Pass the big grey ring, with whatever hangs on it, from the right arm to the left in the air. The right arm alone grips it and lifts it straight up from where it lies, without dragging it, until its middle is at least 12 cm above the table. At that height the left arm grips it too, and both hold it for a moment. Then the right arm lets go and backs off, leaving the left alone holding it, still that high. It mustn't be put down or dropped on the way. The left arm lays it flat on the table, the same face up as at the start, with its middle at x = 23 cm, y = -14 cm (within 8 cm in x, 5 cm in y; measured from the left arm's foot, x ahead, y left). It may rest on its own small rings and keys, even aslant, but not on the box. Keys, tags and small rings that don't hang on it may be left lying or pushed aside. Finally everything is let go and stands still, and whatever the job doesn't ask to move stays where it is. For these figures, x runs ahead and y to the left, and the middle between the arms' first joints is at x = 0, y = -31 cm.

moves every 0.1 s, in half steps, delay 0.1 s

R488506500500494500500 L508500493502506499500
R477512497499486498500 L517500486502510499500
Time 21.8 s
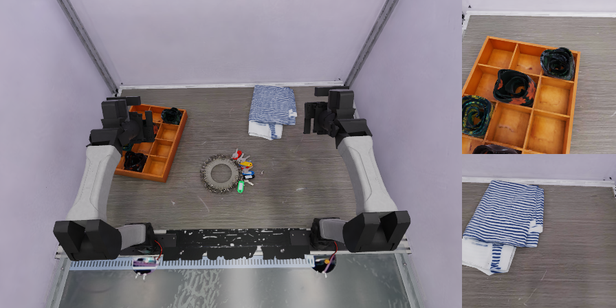C561 R569683373498567574600500502073 L416686369499570572600500502075

R455524493496474497500 L533502472503520498500
R439538489494462497500 L545506461505528497500
R427552484493454495500 L561516450503538496500
R421558482490450494500 L568518446503544496500
R419558482493446495500 L571518446503546496500
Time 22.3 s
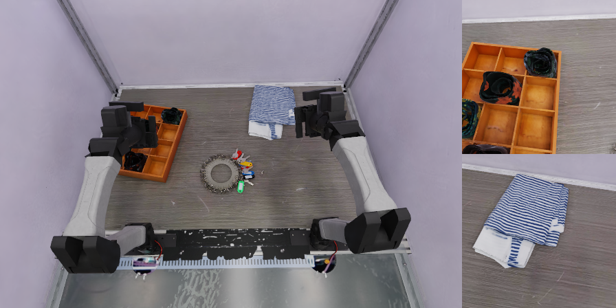C561 R559687372487569571598498520073 L422684364509566575599498490075

R418554484493446495500 L572520444504546495500
R419560486492446493500 L572520444504548495494
R419566486490446494500 L572520441503548496494
R418570484490446494500 L572518444503548498500
R419570483489446492500 L571520442503548498500
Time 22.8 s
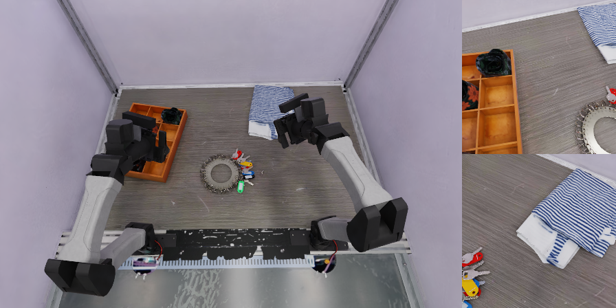C561 R542695369465571560584497553073 L437684353534560572592496460070

R419568482489444492500 L570522440503546496500
R419564482490444494500 L567522439503546496500
R420564481490444494500 L568522441503546496500
R420560481493446495500 L568520441503546498500
R419558483493444495500 L569520443503544498500
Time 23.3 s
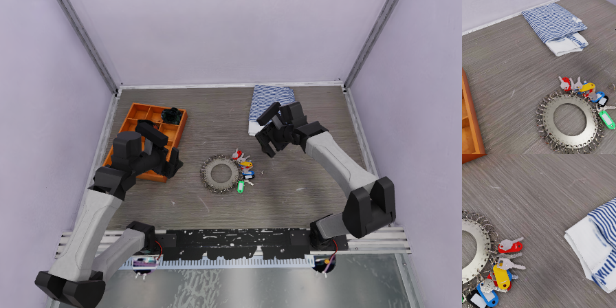C561 R527706366450576541562498578073 L450685342555555562576496436068

R422550484494446497500 L564518446505542497500
R443534493496460497500 L544518464503530498500
R450526493499466498500 L536518470503526498495
R456522495500468500500 L534518474503522501495
R455526493497468499500 L534518471503524501500
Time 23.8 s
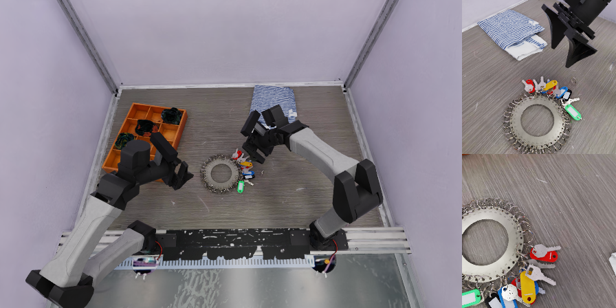C561 R515712364444579525540499591073 L459685334568552552562497421060

R459528493497472499500 L529516474503520501500
R466526492496476497500 L520516482503516501500
R472520491496480497500 L517518486501514502500
R475518493497482499500 L515518487501512502500
R479518491495484498500 L515518487499512503500
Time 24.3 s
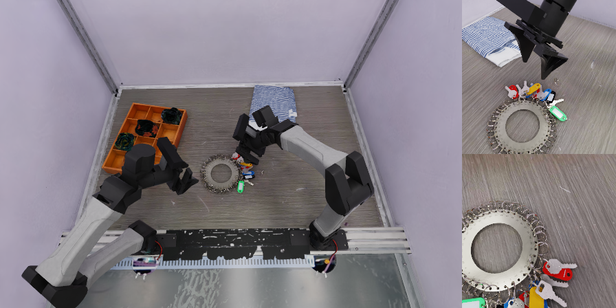C561 R510715363441579518529499596073 L463685330573550546554498416064

R482522489494486497500 L514520488499512503500
R482524489494484497500 L512520489499510503500
R486522487494486497500 L510520490499510503500
R492520486492490498500 L508520491498508501500
R498516488492494498500 L504520495
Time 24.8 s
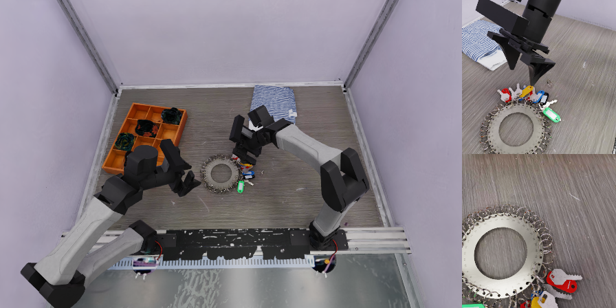C561 R506716363440579514522499598073 L466685329576549543550499414063

R498516488494496497500 L504520495
R499514489494496497500 L503518496
R499514489494496497500 L503518496
R501514490494496497500 L502520495
R501516490494496497500 L501518497
R501516490494496497500 L500520496
R500516488494496497500 L501520497
R500516488494496497500 L503520496
R500516488494496497500 L503520496
R500516488494498497500 L501520497
R500516488492498498500 L501520497
R501514490492498498500 L501520497
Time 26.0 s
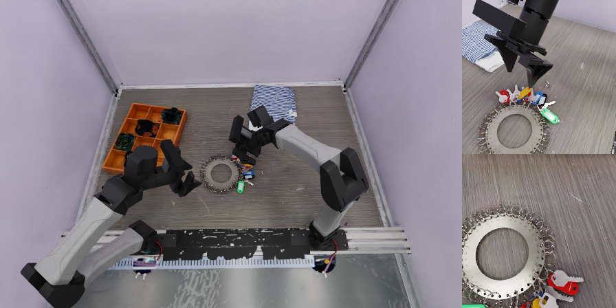C561 R506716363439578513520499598073 L466685328576548543549498413063

R501516490494498497500 L500520496
R502514492494498497500 L501520497
R502512492494498497500 L501520497
R502512492494498497500 L501520497
R501512493494498497500 L501520497
R501510493 L501520497
R501510493 L500518496
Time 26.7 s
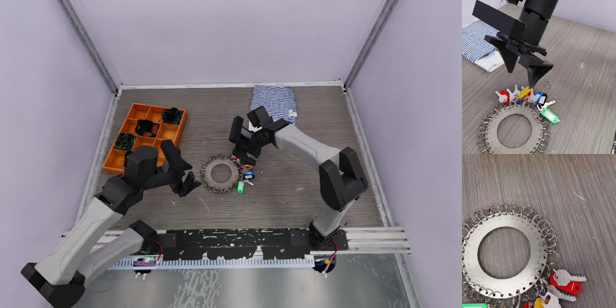C561 R506717363440579512520500598073 L466686328576549542549498413063

R501510493 L501510497
R501510493 L502504499
R501510493
R502510495
R484520500
R464528506
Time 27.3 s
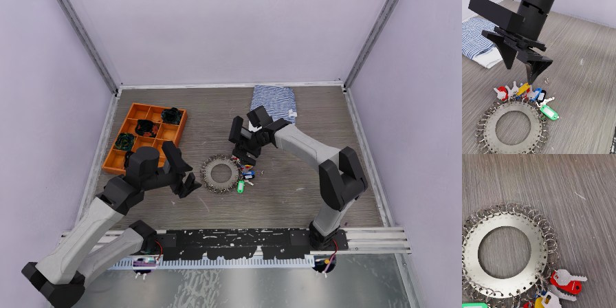C561 R506717363440579512520501598073 L466687328576550542549498413063

R441538513
R427542521
R439534525
R446538530505506502500
R453538531505508502500
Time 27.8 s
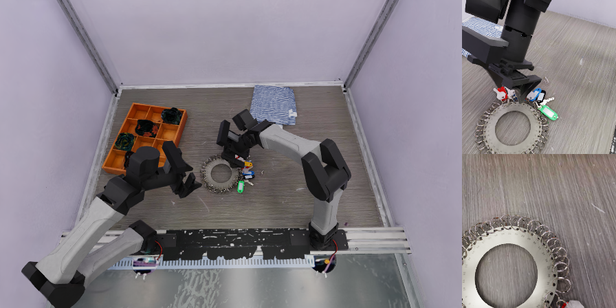C561 R494725363441580506516504599073 L466687328576550541548498413063

R461536529505508502500
R465538524504506500500
R472534520504506500500
R477530520504506500500
R480528518504506500500
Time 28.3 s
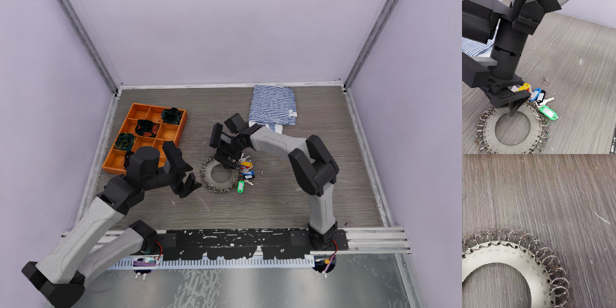C561 R488732366441580507517503599073 L466687328576550541548498413063

R486524517504506500500
R488522516504506500500
R490520515504506500500
R491522512
R492526509
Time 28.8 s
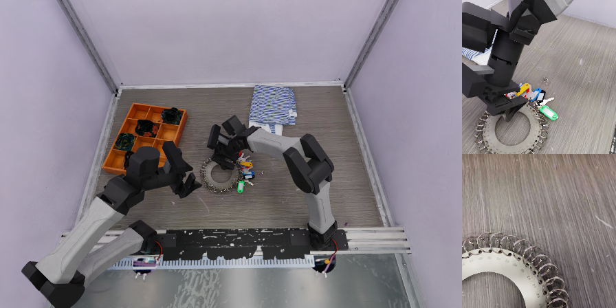C561 R486735367440580509518502598073 L466687328576550541548498413063

R493524508
R497520506
R501514506
R501512506
R502514503
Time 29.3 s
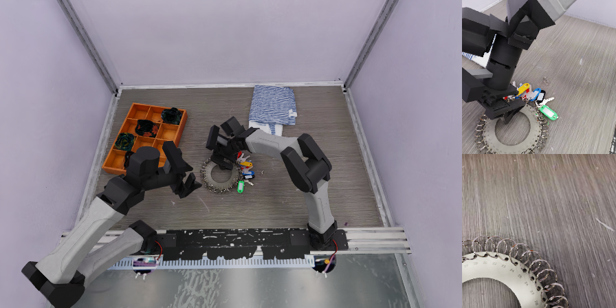C561 R485737368440579509518502598073 L466687328576550541548498413063

R502514503
R502514503
R502514503
R504514503
R504514503
R504514503
R504514503
R502514503
R504514503
R503512501
R504512500
R504512500
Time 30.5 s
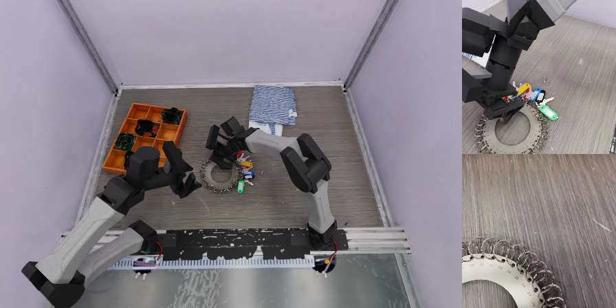C561 R485737368440579511519501598073 L466687328576550541548498412063

R503512498
R503512498
R503512498
R503512498
R504512500
R504512500
R503512498
R503512498
R503512498
R504512500499500498460
R503510498499500498460
R504510495496500497460
R505512493496500497460
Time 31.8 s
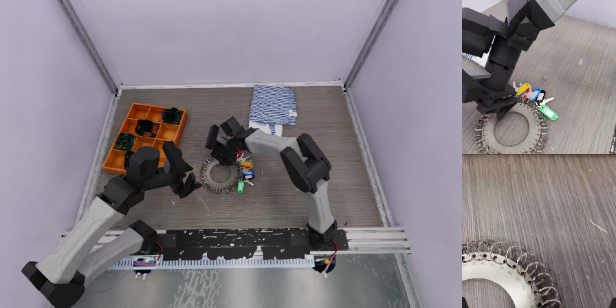C561 R484737369440579512520500598038 L466687328576550541548498412063

R509512492495500496465
R511514491494500497468
R512514489493500495472
R512514489493500495473
R512514489493500495473
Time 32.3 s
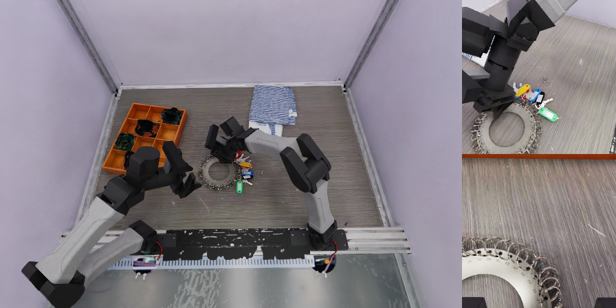C561 R484736370439578513520499598027 L466687328576550541548498412063

R512514489493500495490
R512514489493500495490
R512514489493500495490
R512514489493500495490
R511514487493498495490
R509514488493498495490
R509514488493498495490
R508514486494498497490
R508514486494498497490
R508514486494498497490
R508514486494498497490
R508514486494498497490
R508514486494498497490
R508514486494498497490
R508512486494498497490
R508512486494500497490
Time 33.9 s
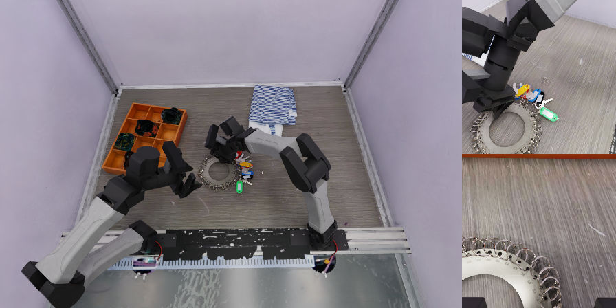C561 R483736369439578513519499598027 L466687328576550541548498412063

R508512486494500497490
R509512488494500497490
R509512488494500497490
R509512488494500497490
R509512488495500496490
R509512488495500496490
R508512489495500496490
R509512488495500496490
R509512488495500496490
R509512488495500496490
R509502488495500496490
R509492488495500496490
R509466488495500496490
R509442488495500496490
R506402490
R499362498
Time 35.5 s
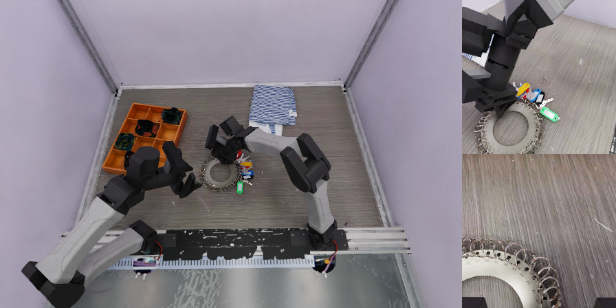C561 R486736366443582507519505598027 L466687328576550541548498412063

R490324510508502507490
R480334525518502515490
R475358530522502519490
R476348527522502519490
R475338528522502519490
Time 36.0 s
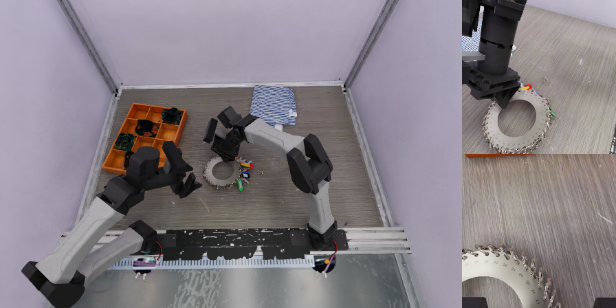C561 R488725364448586501519510598026 L466687328576550541548498412063

R469344534526502522490
R470344536527502524490
R477362524522502519490
R479364523522502519490
R475382528525502520490
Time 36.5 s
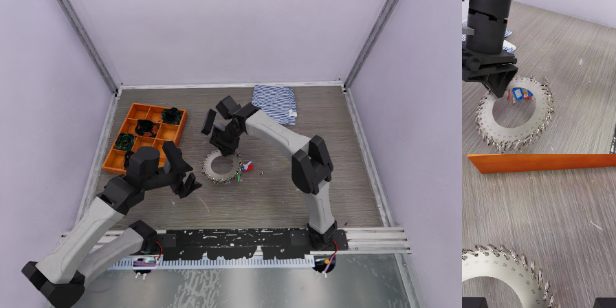C561 R488712364448586501519510598026 L466687328576550541548498412063

R476404527523502521490
R478418526522502519490
R476418527523502521490
R473418529525502520490
R472418532526502522490
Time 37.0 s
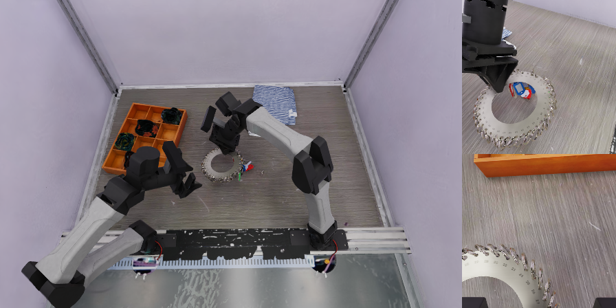C561 R488709364449586500519511598026 L466687328576550541548498412063

R471416535526502522490
R471416535526502522490
R471416535526502522490
R470416536527502524490
R470418536527502524490
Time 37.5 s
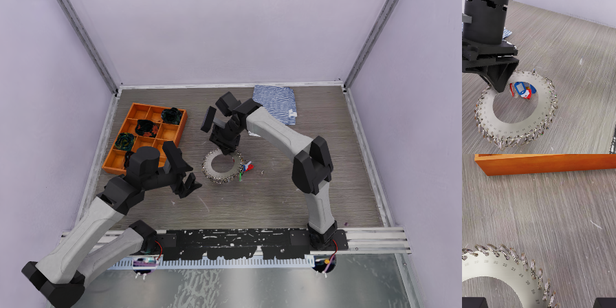C561 R489709363449586500519511597026 L466687328576550541548498412063

R470418536527502524490
R470418536527502524490
R470418536527502524490
R467416535527502524490
R469418534527502524490
R474426531525502520490
R480438525521502518490
R482448521518502515490
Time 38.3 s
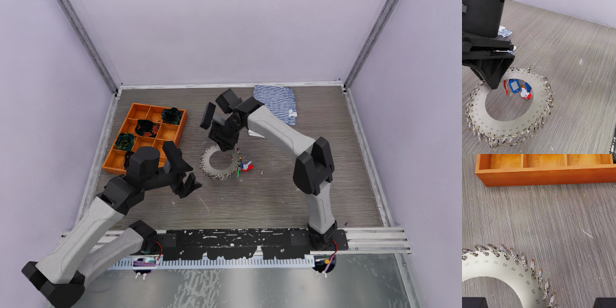C561 R487705365446584504519508598026 L466687328576550541548498412063

R482450521517502514490
R484450520517502514490
R484450520517502514490
R484450520517502514490
R484450520517502514490
R484450520517502514490
R486454520516502512490
R488464516513502511490
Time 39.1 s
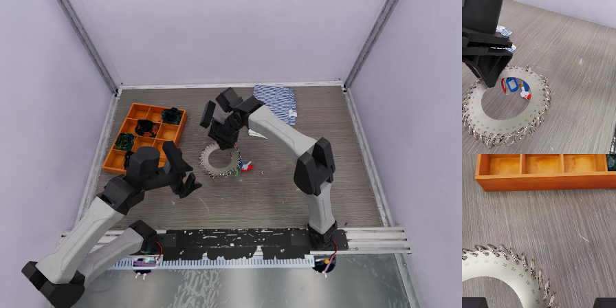C561 R486702366444582506519505598026 L466687328576550541548498412063

R492480509507500505490
R497498504
R499506503 L518502511
R500508500 L535502522496500497500
R500510500 L557500539495498496500
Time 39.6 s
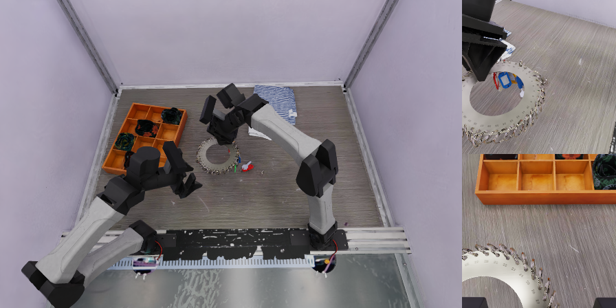C561 R485697368440580511519501598026 L468687328577550539546498411063

R500510500 L570498555494494494500
R500510500 L564484553500494491500
R500510500 L566472557503492485500
R500510500 L570460559508492482500
R495508496 L573458560510494481500
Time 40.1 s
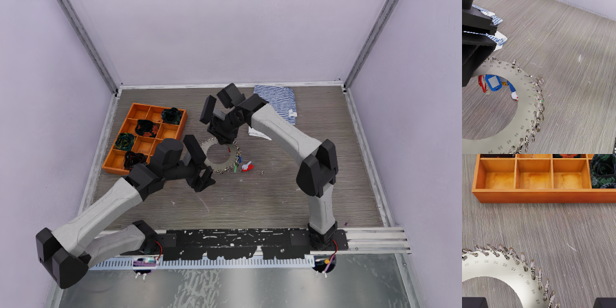C561 R486698369442580513520499598026 L477695334575557534548490413063

R486506487493498504490 L575460556512498480500
R474502478490496510490 L572460554515500478500
R465500471487494514490 L570458550517500477500
R458500466484494516490 L565454546519502476500
R455500461482494517490 L561450544522502474500
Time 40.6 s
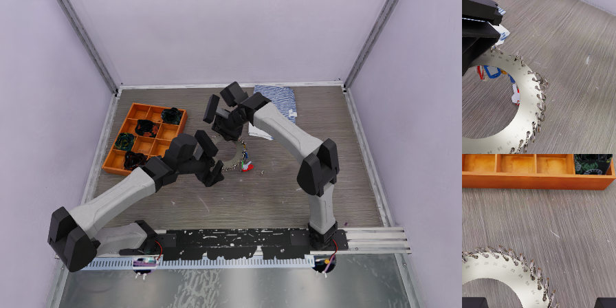C561 R491699373448583518522492597026 L484700339572561533551486415063

R454500459482494517490 L559446543525504475500
R452500460482494517490 L559446543526504474500
R451500459480492518490 L560448545526504474500
R465502471486494512490 L541468532518502483500
R486504492492498507490 L526486522510500490500
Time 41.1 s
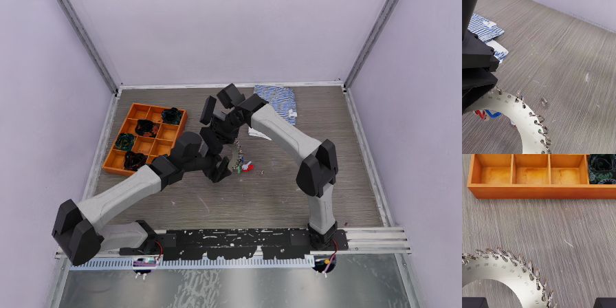C561 R486698368443581512520499598026 L490697343577552536549488414063

R497506504 L520494514506500494500
R499506507 L512496509
R499506507 L508498507
R499506507 L504498507
R499506507 L503498505
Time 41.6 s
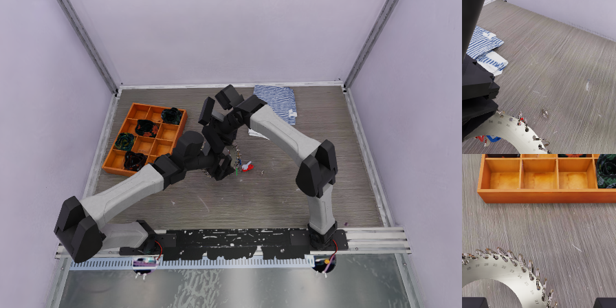C561 R484698367441580510519502598026 L493696344579549537548489413063

R500506509 L503500505
R502506508 L503500505
R502506508 L503500505
R501508506 L503500505
R500508504 L503500505
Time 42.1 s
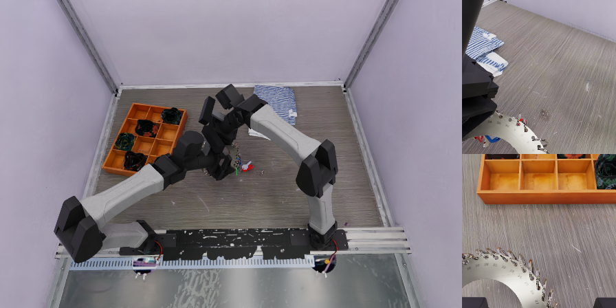C561 R484697367441580510519502598026 L493696345579549537548489413063

R500508504 L502500503
R500508504
R502508503
R502508503
R502508503
R502508503
R502508503
R502508503
R502508503
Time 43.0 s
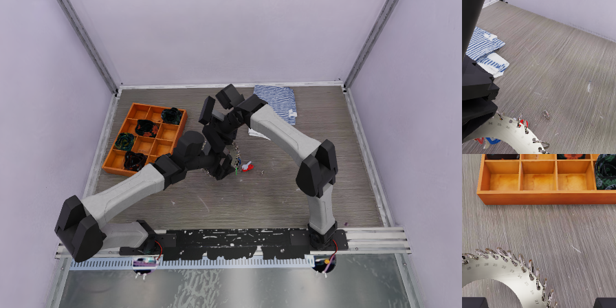C561 R484697367441580510519502598026 L493696345579549538548490413063

R502508503
R501508502
R500508500
R498508501
R498508501
R500508500
R500508500
R500508500 L499492503
R500508500 L499488503
R500508500 L499488503
R500508500 L499488503
R500508500 L499488503500500500460
R500508500 L499488503500500500460
R500506500 L498492501500500500460
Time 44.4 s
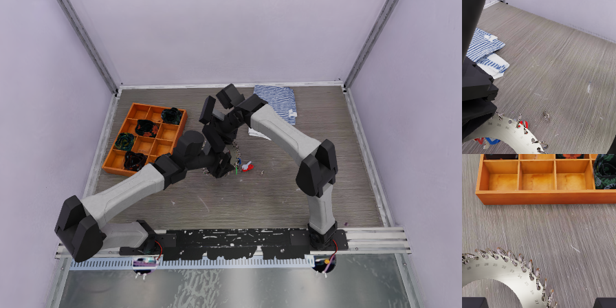C561 R484698368441580510520502598026 L493695345579548538548490413028

L496498500498500501472
L495500498498500501494
L496500497
L496500497
L496498497
L496500497
L496500497
L496498497
L496498497
L496498497
L496498497
L496500497
L498500497
L498498497
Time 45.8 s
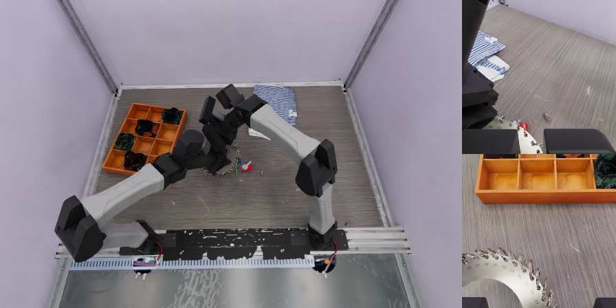C561 R484698368441580510519502598026 L493695345579548538548490413000

L498498497
hold
L499498498
hold
L499496498
L499496498
L499496498
L499496498
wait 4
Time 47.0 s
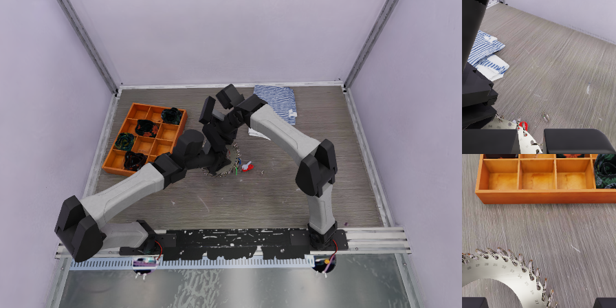C561 R484698368441580510519502598026 L493695345579548538548490413000

L499500498500500500540
L500498500500500500540
L500498500500500500540
L500498500500500500533
L500498500500500500515
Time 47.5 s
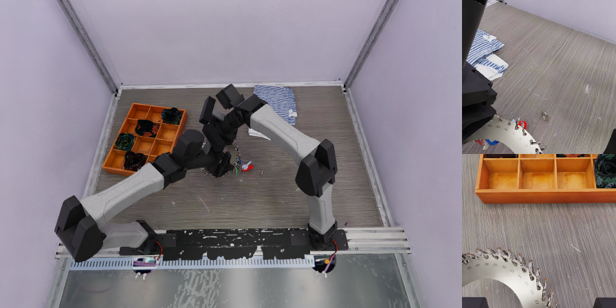C561 R484698368441580510519502598026 L493695345579548538548490413054

L500500500500500500508
hold
hold
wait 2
L492484498
L484468493
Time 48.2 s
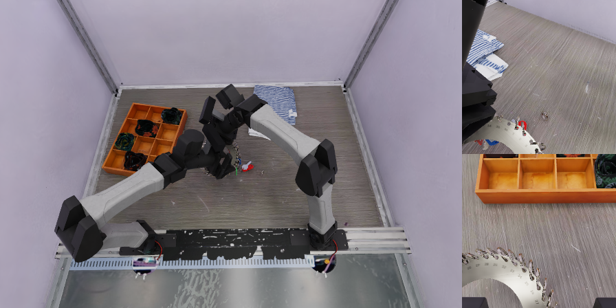C561 R484698368441580510519502598026 L493695345579549537548489413062

L461450480
L443440468504500500500
L426460454506500503500
L420488448505502509500
L426516450502504512500
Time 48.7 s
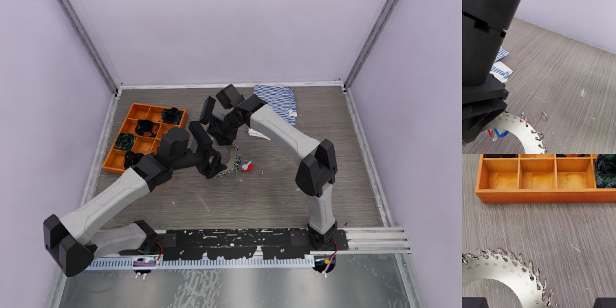C561 R484698368441580510519502598026 L484681340580544541549492413062

L432542456500504516500
L441554460496504518500
L451550466495504516500
L458540471496502514500
L466534476497502511500
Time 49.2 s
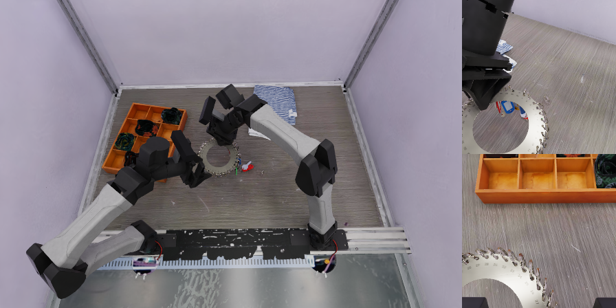C561 R484698368441580510519502598026 L474683334578546542549496413062

L472534479497502511500
L475534484497502511500
L478534485496502509500
L478534485498502508500
L478532485498504508500
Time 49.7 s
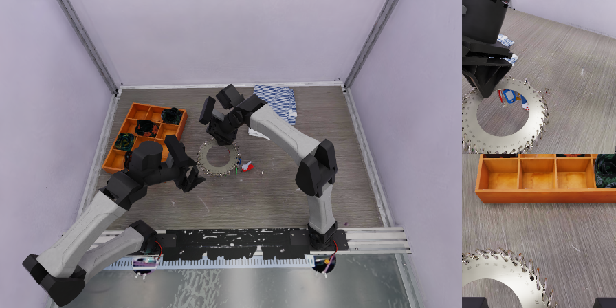C561 R484698368441580510519502598026 L469683331577547543549498413062

L483530486498504508500
L489530492497502506500
L494530494497502506500
L495528496497502506500
L496526497497502506500
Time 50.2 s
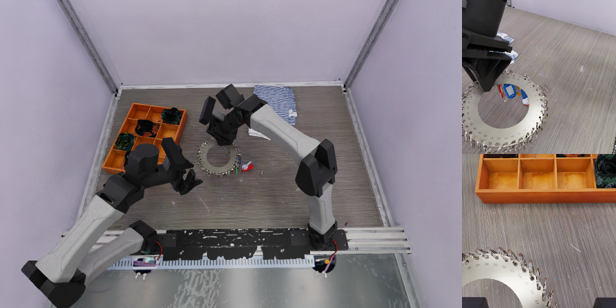C561 R484698368441580510519502598026 L467684330577547542549498413062

L496526497497502506500
L496526497497502506500
L496524497497502506500
L496524497497502506500
L496522497
L497522499
L497522499
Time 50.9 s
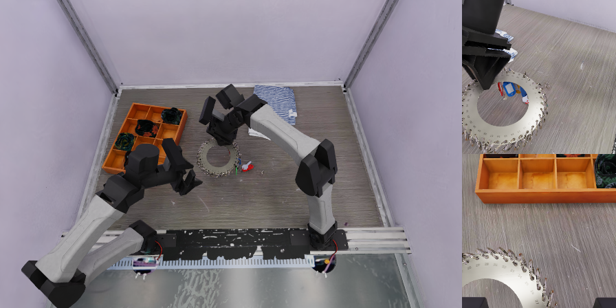C561 R484698368441580510519502598026 L467684329577548542548499412062

L497520499
L497520499
L497520499
L498520501
L498520501
L498516501
L500512500
L500512500
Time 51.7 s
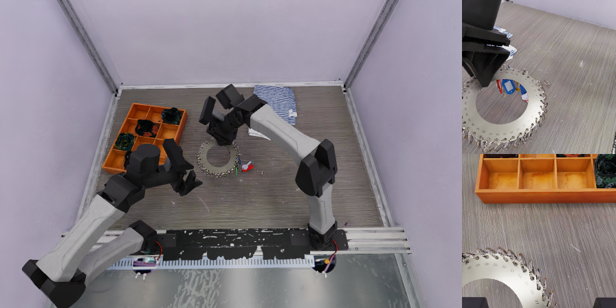C561 R484698368441580510519502598026 L467686329577550541548498412062

L500510500
L500512500
L500510500
L500510500
L500510500
L500510500
L518516511503500501500
L535522522505500502500
L556522538510498501500
L572514554517496497500
L565502558519492494500
L567500561521492493500
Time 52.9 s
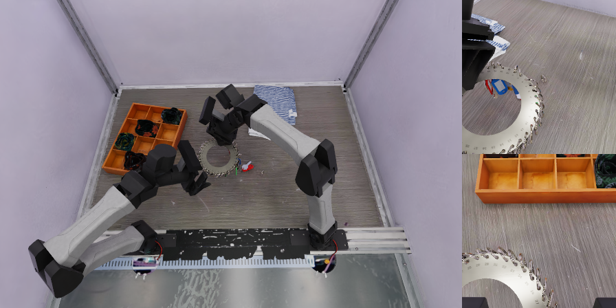C561 R484698368441580510519502598026 L475694332575554538545501411062

L569492562524490489500
L567494558522492490500
L558498550517492490500
L548498544515492489500
L541500536512494489500
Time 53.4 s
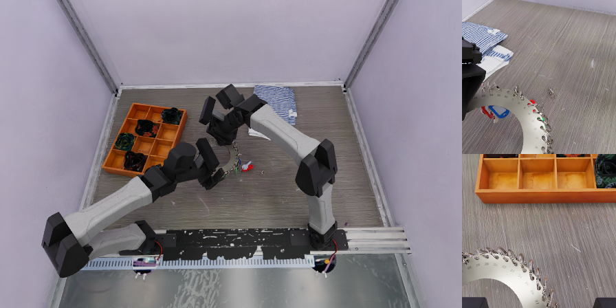C561 R484698368441580510519502598026 L486698340575551543545508411062

L534498527510494490500
L528498521508494491500
L524496519508496491500
L523498517507496492500
L520502516505496493500
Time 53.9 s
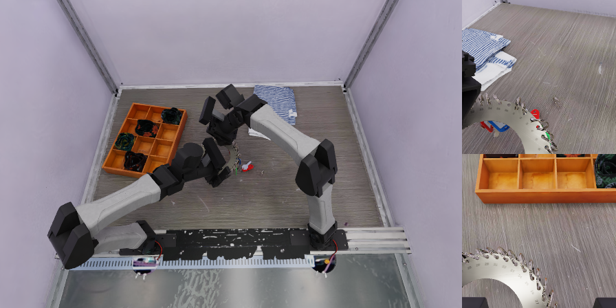C561 R484698368441580510519502598026 L489701343575549544546510412062

L520504514503496494500
L520504512503496494500
L518502511503496494500
L514496508503496494500
L511492508503496494500
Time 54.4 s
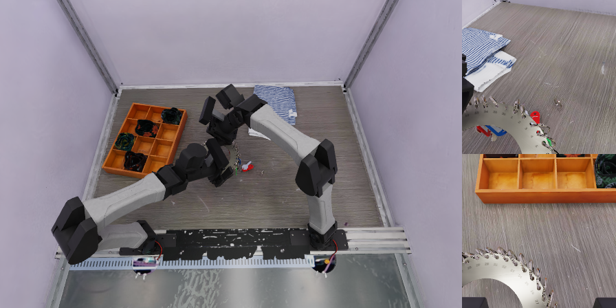C561 R484698368441580510519502598026 L491703344575549545546510412062

L511490508503496494500
L510492506503496494500
L510492506503496494500
L510492506503496494500
L507492505502496495500
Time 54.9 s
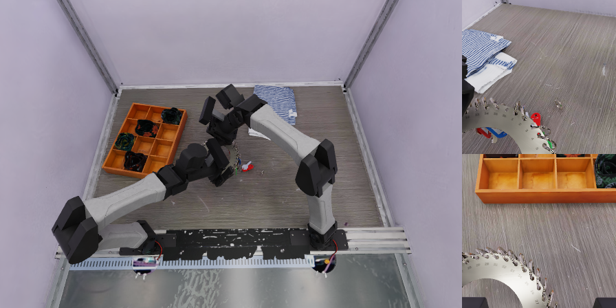C561 R484698368441580510519502598026 L492703344575548545546511412062

L507494505502496495500
L507494505502496495500
L507494505502496495500
L507494505502496495500
L507494505502496495500
L506494503
L505496502
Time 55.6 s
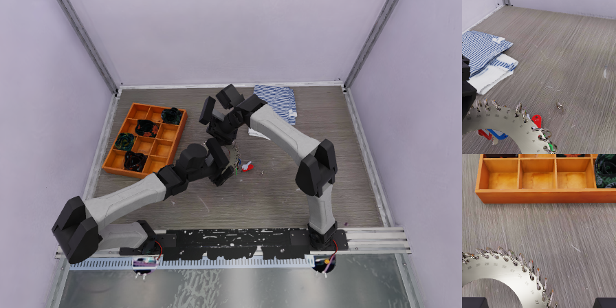C561 R484698368441580510519502598026 L492702345575547546547510413062

L504498503
hold
hold
L500500500500500500460
L500500500500500500460
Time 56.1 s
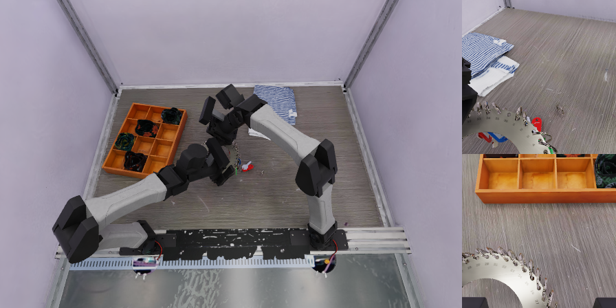C561 R484698368441580510519502598026 L493702345575546547548510413049

L500500500500500500460
R502502495 L499498503500500500466
R502500495 L499498503502502499467
R502500495 L498498501503502501467
R502500495 L500498500503502501468
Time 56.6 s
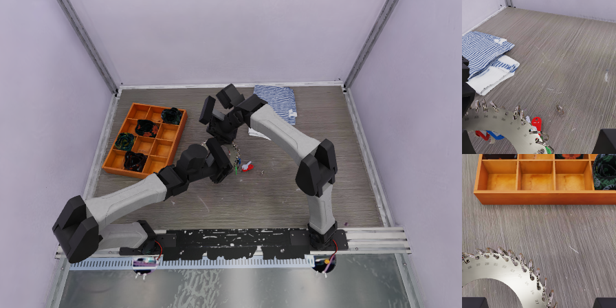C561 R484698368440580511519501598026 L492702345575546547549510413034

R502500495
R502502495
R502502495
R502500495
R502500495
R502500495
R500500496
R502500495
R502500495
R503500496
R503502496
R503502496
R502502495
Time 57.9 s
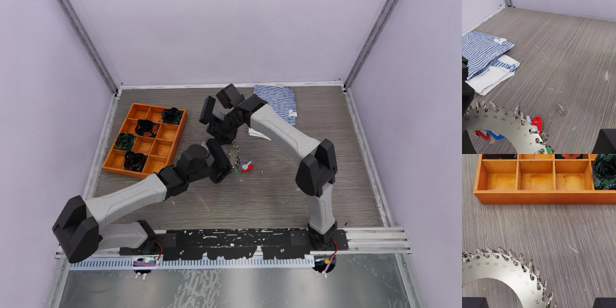C561 R484698368441580511519501598026 L492703345575546547548511413033

R502500495
R502500495 L502496499
R502502495 L502496499
R503502496
R503500496
R503500496
R500500496 L501496502
R502500495
R502500495
R503500496
R503500496
R503500496
R502500495
R502500495
R503500496
R503500496
R503500496499500498525
R502500495499500498525
R503500496499500498524
L503496501
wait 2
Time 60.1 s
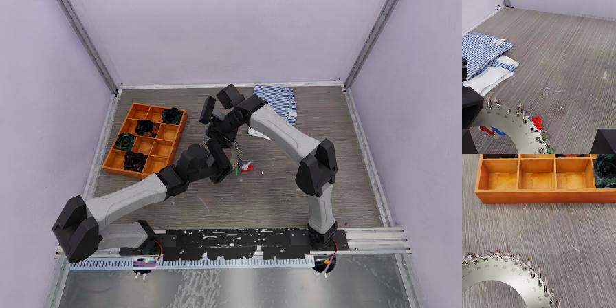C561 R485698368441580510519502598051 L492703345575546547547511413032

L499496503
L499496503
L499496503
R512478500
R522458499
R549450505
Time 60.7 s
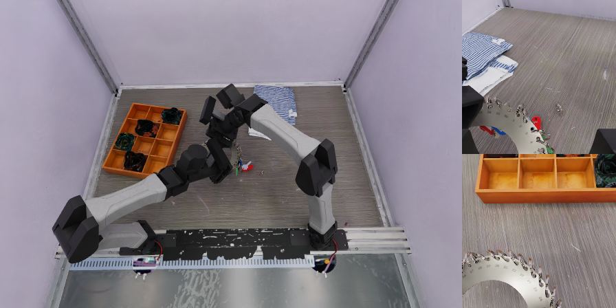C561 R485697367441580510519503598051 L493703345576546546547510412031

R570450511
R588458514
R597460517
R592460512505496504500
R588466510505492504500
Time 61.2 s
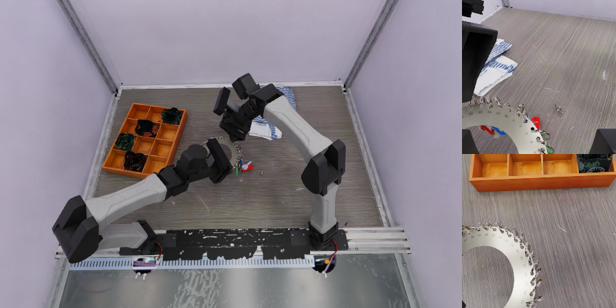C561 R498692371442581511522503597051 L493703345576546546547510412031

R565476502504492503500
R565486502501492502500
R571490504501492502500
R578488504501492502500
R582484507503494501500
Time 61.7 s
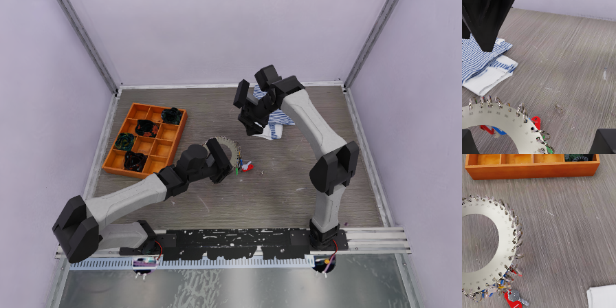C561 R515689376441580511522503597051 L493703345575546546548510413031

R574482504503492501500
R542480497504490503500
R516478496505492504500
R500482496505492504500 L488514495497500499490
R495486496505494504500 L475530489495500498490
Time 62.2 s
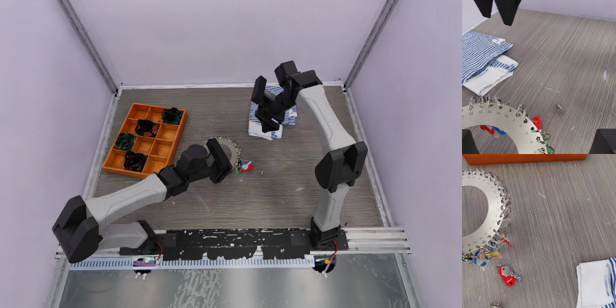C561 R525688377442581509522504598051 L493703345575546547548510413031

R497486499506496503500 L458552478493502499490
R498486501506496503500 L446572473490502499490
R498486501506496503500 L455566473490504499490
R497486499506496503500 L459562472491504496490
R497486499506498503500 L462554473494506494490
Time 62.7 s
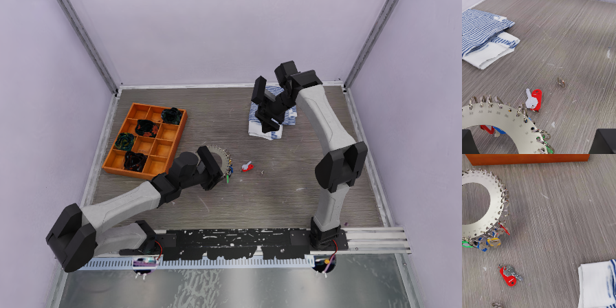C561 R525688376441581509521504598051 L483713341573551546550506414031

R497486499505498502500 L466546476498506492490
R497488499505498502500 L463552475496506493490
R498486501506498503500 L462554473496508493490
R498486501506498503500 L466552476495508496490
R498486501505498502500 L466554473495508498490
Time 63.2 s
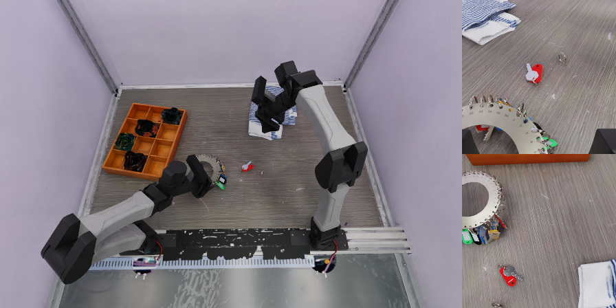C561 R525688376441580509521504598051 L473724337574550545552501415031

R497486499505498502500 L474548474496510497490
R498486501506498503500 L482536476498510497490
R498486501506498503500 L484532479501510497490
R498486501506498503500 L488528479502510499490
R498486501506498503500 L486530480502508499490
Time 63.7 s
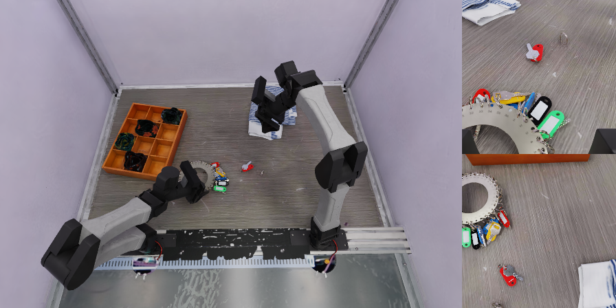C561 R525688376441581509521504598051 L469729335575550544551498414031

R498486501506498503500 L487528482500508500490
R498488501505498502500 L488528484498508501490
R498490501 L488526484498508501490
R498494501 L488530479498508501490
R499496503 L486534478497508502490
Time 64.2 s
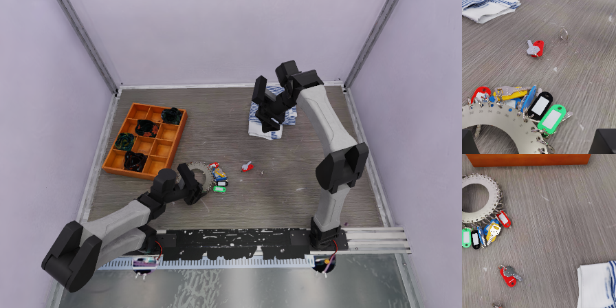C561 R525687376441580510520503598051 L467731335575549544551499414031

R499496503 L487532477497506502490
R499496503 L492526482497506502490
R499498503 L495522482498506501490
R499496503 L496520484498506501490
R499496503 L495522482497506502490
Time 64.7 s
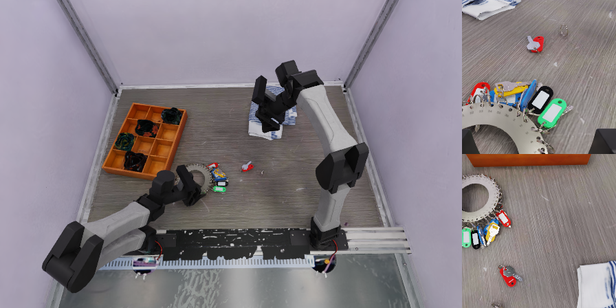C561 R525687376441580510520503598051 L466732334576549544551499414031

R499496503 L495522482497506502490
R499496503 L495522482495506503490
R499496503 L495522482495506503490
R499496503 L495522482495506503490
R499498503 L495522482495506503490
R499498503 L495522482495506503490
R499498503 L495520482495506503490
L497518486495504503490
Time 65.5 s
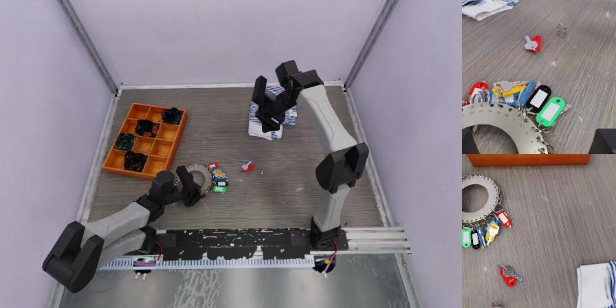C561 R525687376441580510520503598051 L466733333577549542549499413031

L496514489
L495514491
L495512491
L495512491
L495512491
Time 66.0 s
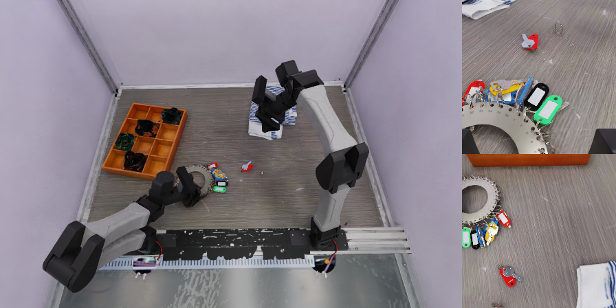C561 R524686377441580510520502598051 L466733333577548542548499412031

L495512491
L495512491
L495512491
L495512491
L496512493
L496512493
L496512493
L496512493
L498504497495500503533
L500498500495500503533
L500496500495498503531
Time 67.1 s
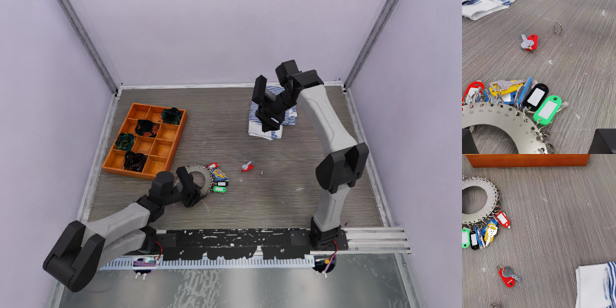C561 R524686377441580510520502598051 L466734333577549541548499412041

L501490502498498501511
L497474504
L493460504
L484434500
L479416496
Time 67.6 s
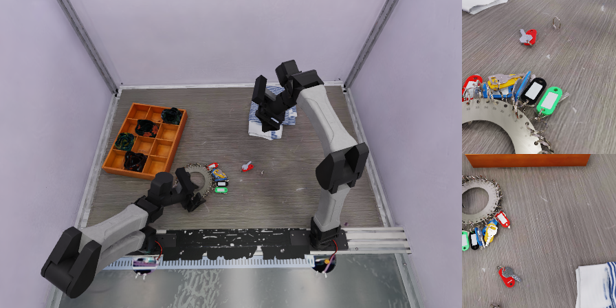C561 R524686377441580510520502598051 L464733331576550541548498412062

L481394490
L483390482493502504500
L485404477489504504500
L486420476487502505500
L486458476487502505500
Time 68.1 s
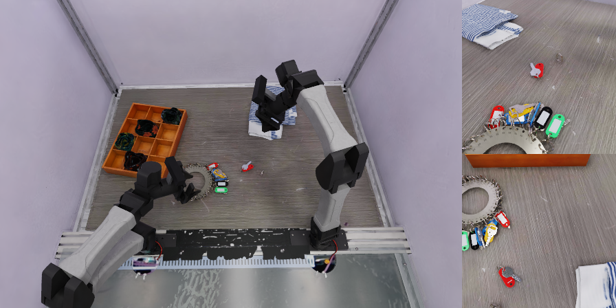C561 R524686377441580510520502598051 L462711333577546544549502413062

L492484477489502504500
L493496483490500503500
L497492490
L500486496
L502482499
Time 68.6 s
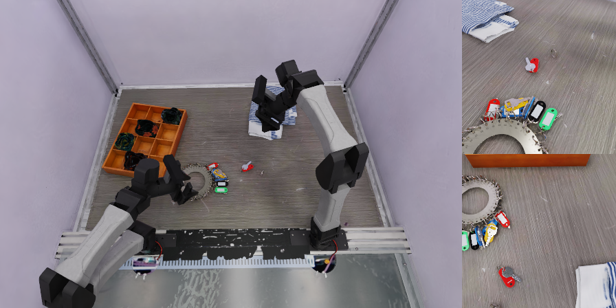C561 R524686377441580510520502598051 L460710330576551541548498412062

L500480500
L500480500
L503480501
L501478502
L501478502
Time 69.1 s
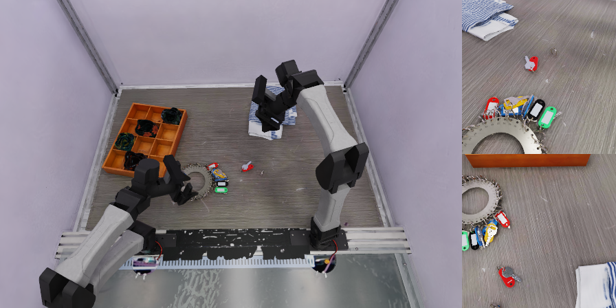C561 R524686377441580510520502598051 L460710330576551540548497412062

L501478502
L501478502
L501478502
L501478502
L502478503
L502484503
L501492502
hold
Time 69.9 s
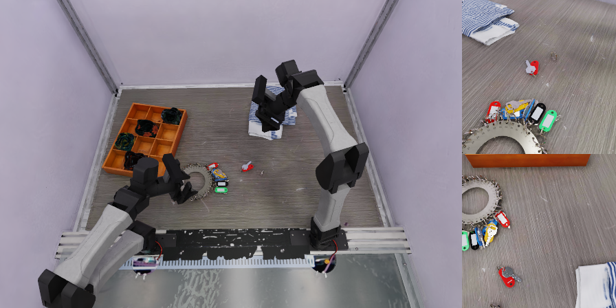C561 R524686377441580510520502598051 L460708330576550541548498412062

hold
hold
hold
hold
hold
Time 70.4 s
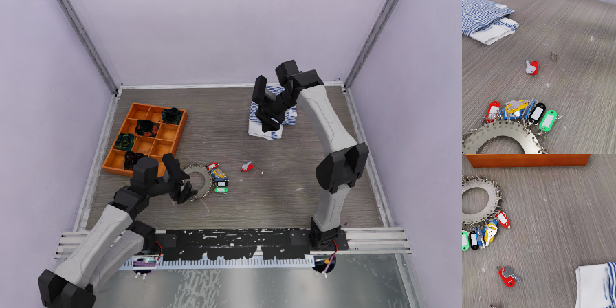C561 R524686377441580510520502598051 L460708330576550541548498412062

hold
hold
hold
hold
hold
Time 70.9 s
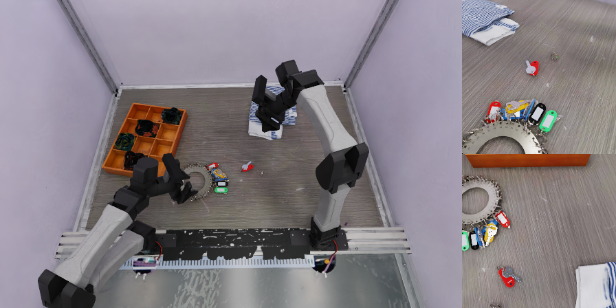C561 R524686377441580510520502598051 L460707330576550541548498412062

hold
hold
hold
hold
hold
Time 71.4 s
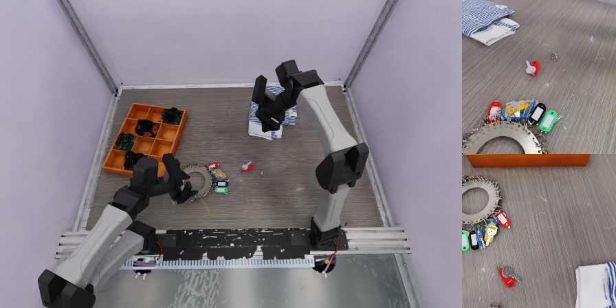C561 R524686377441580510520502598051 L460707330576550541548498412062

done
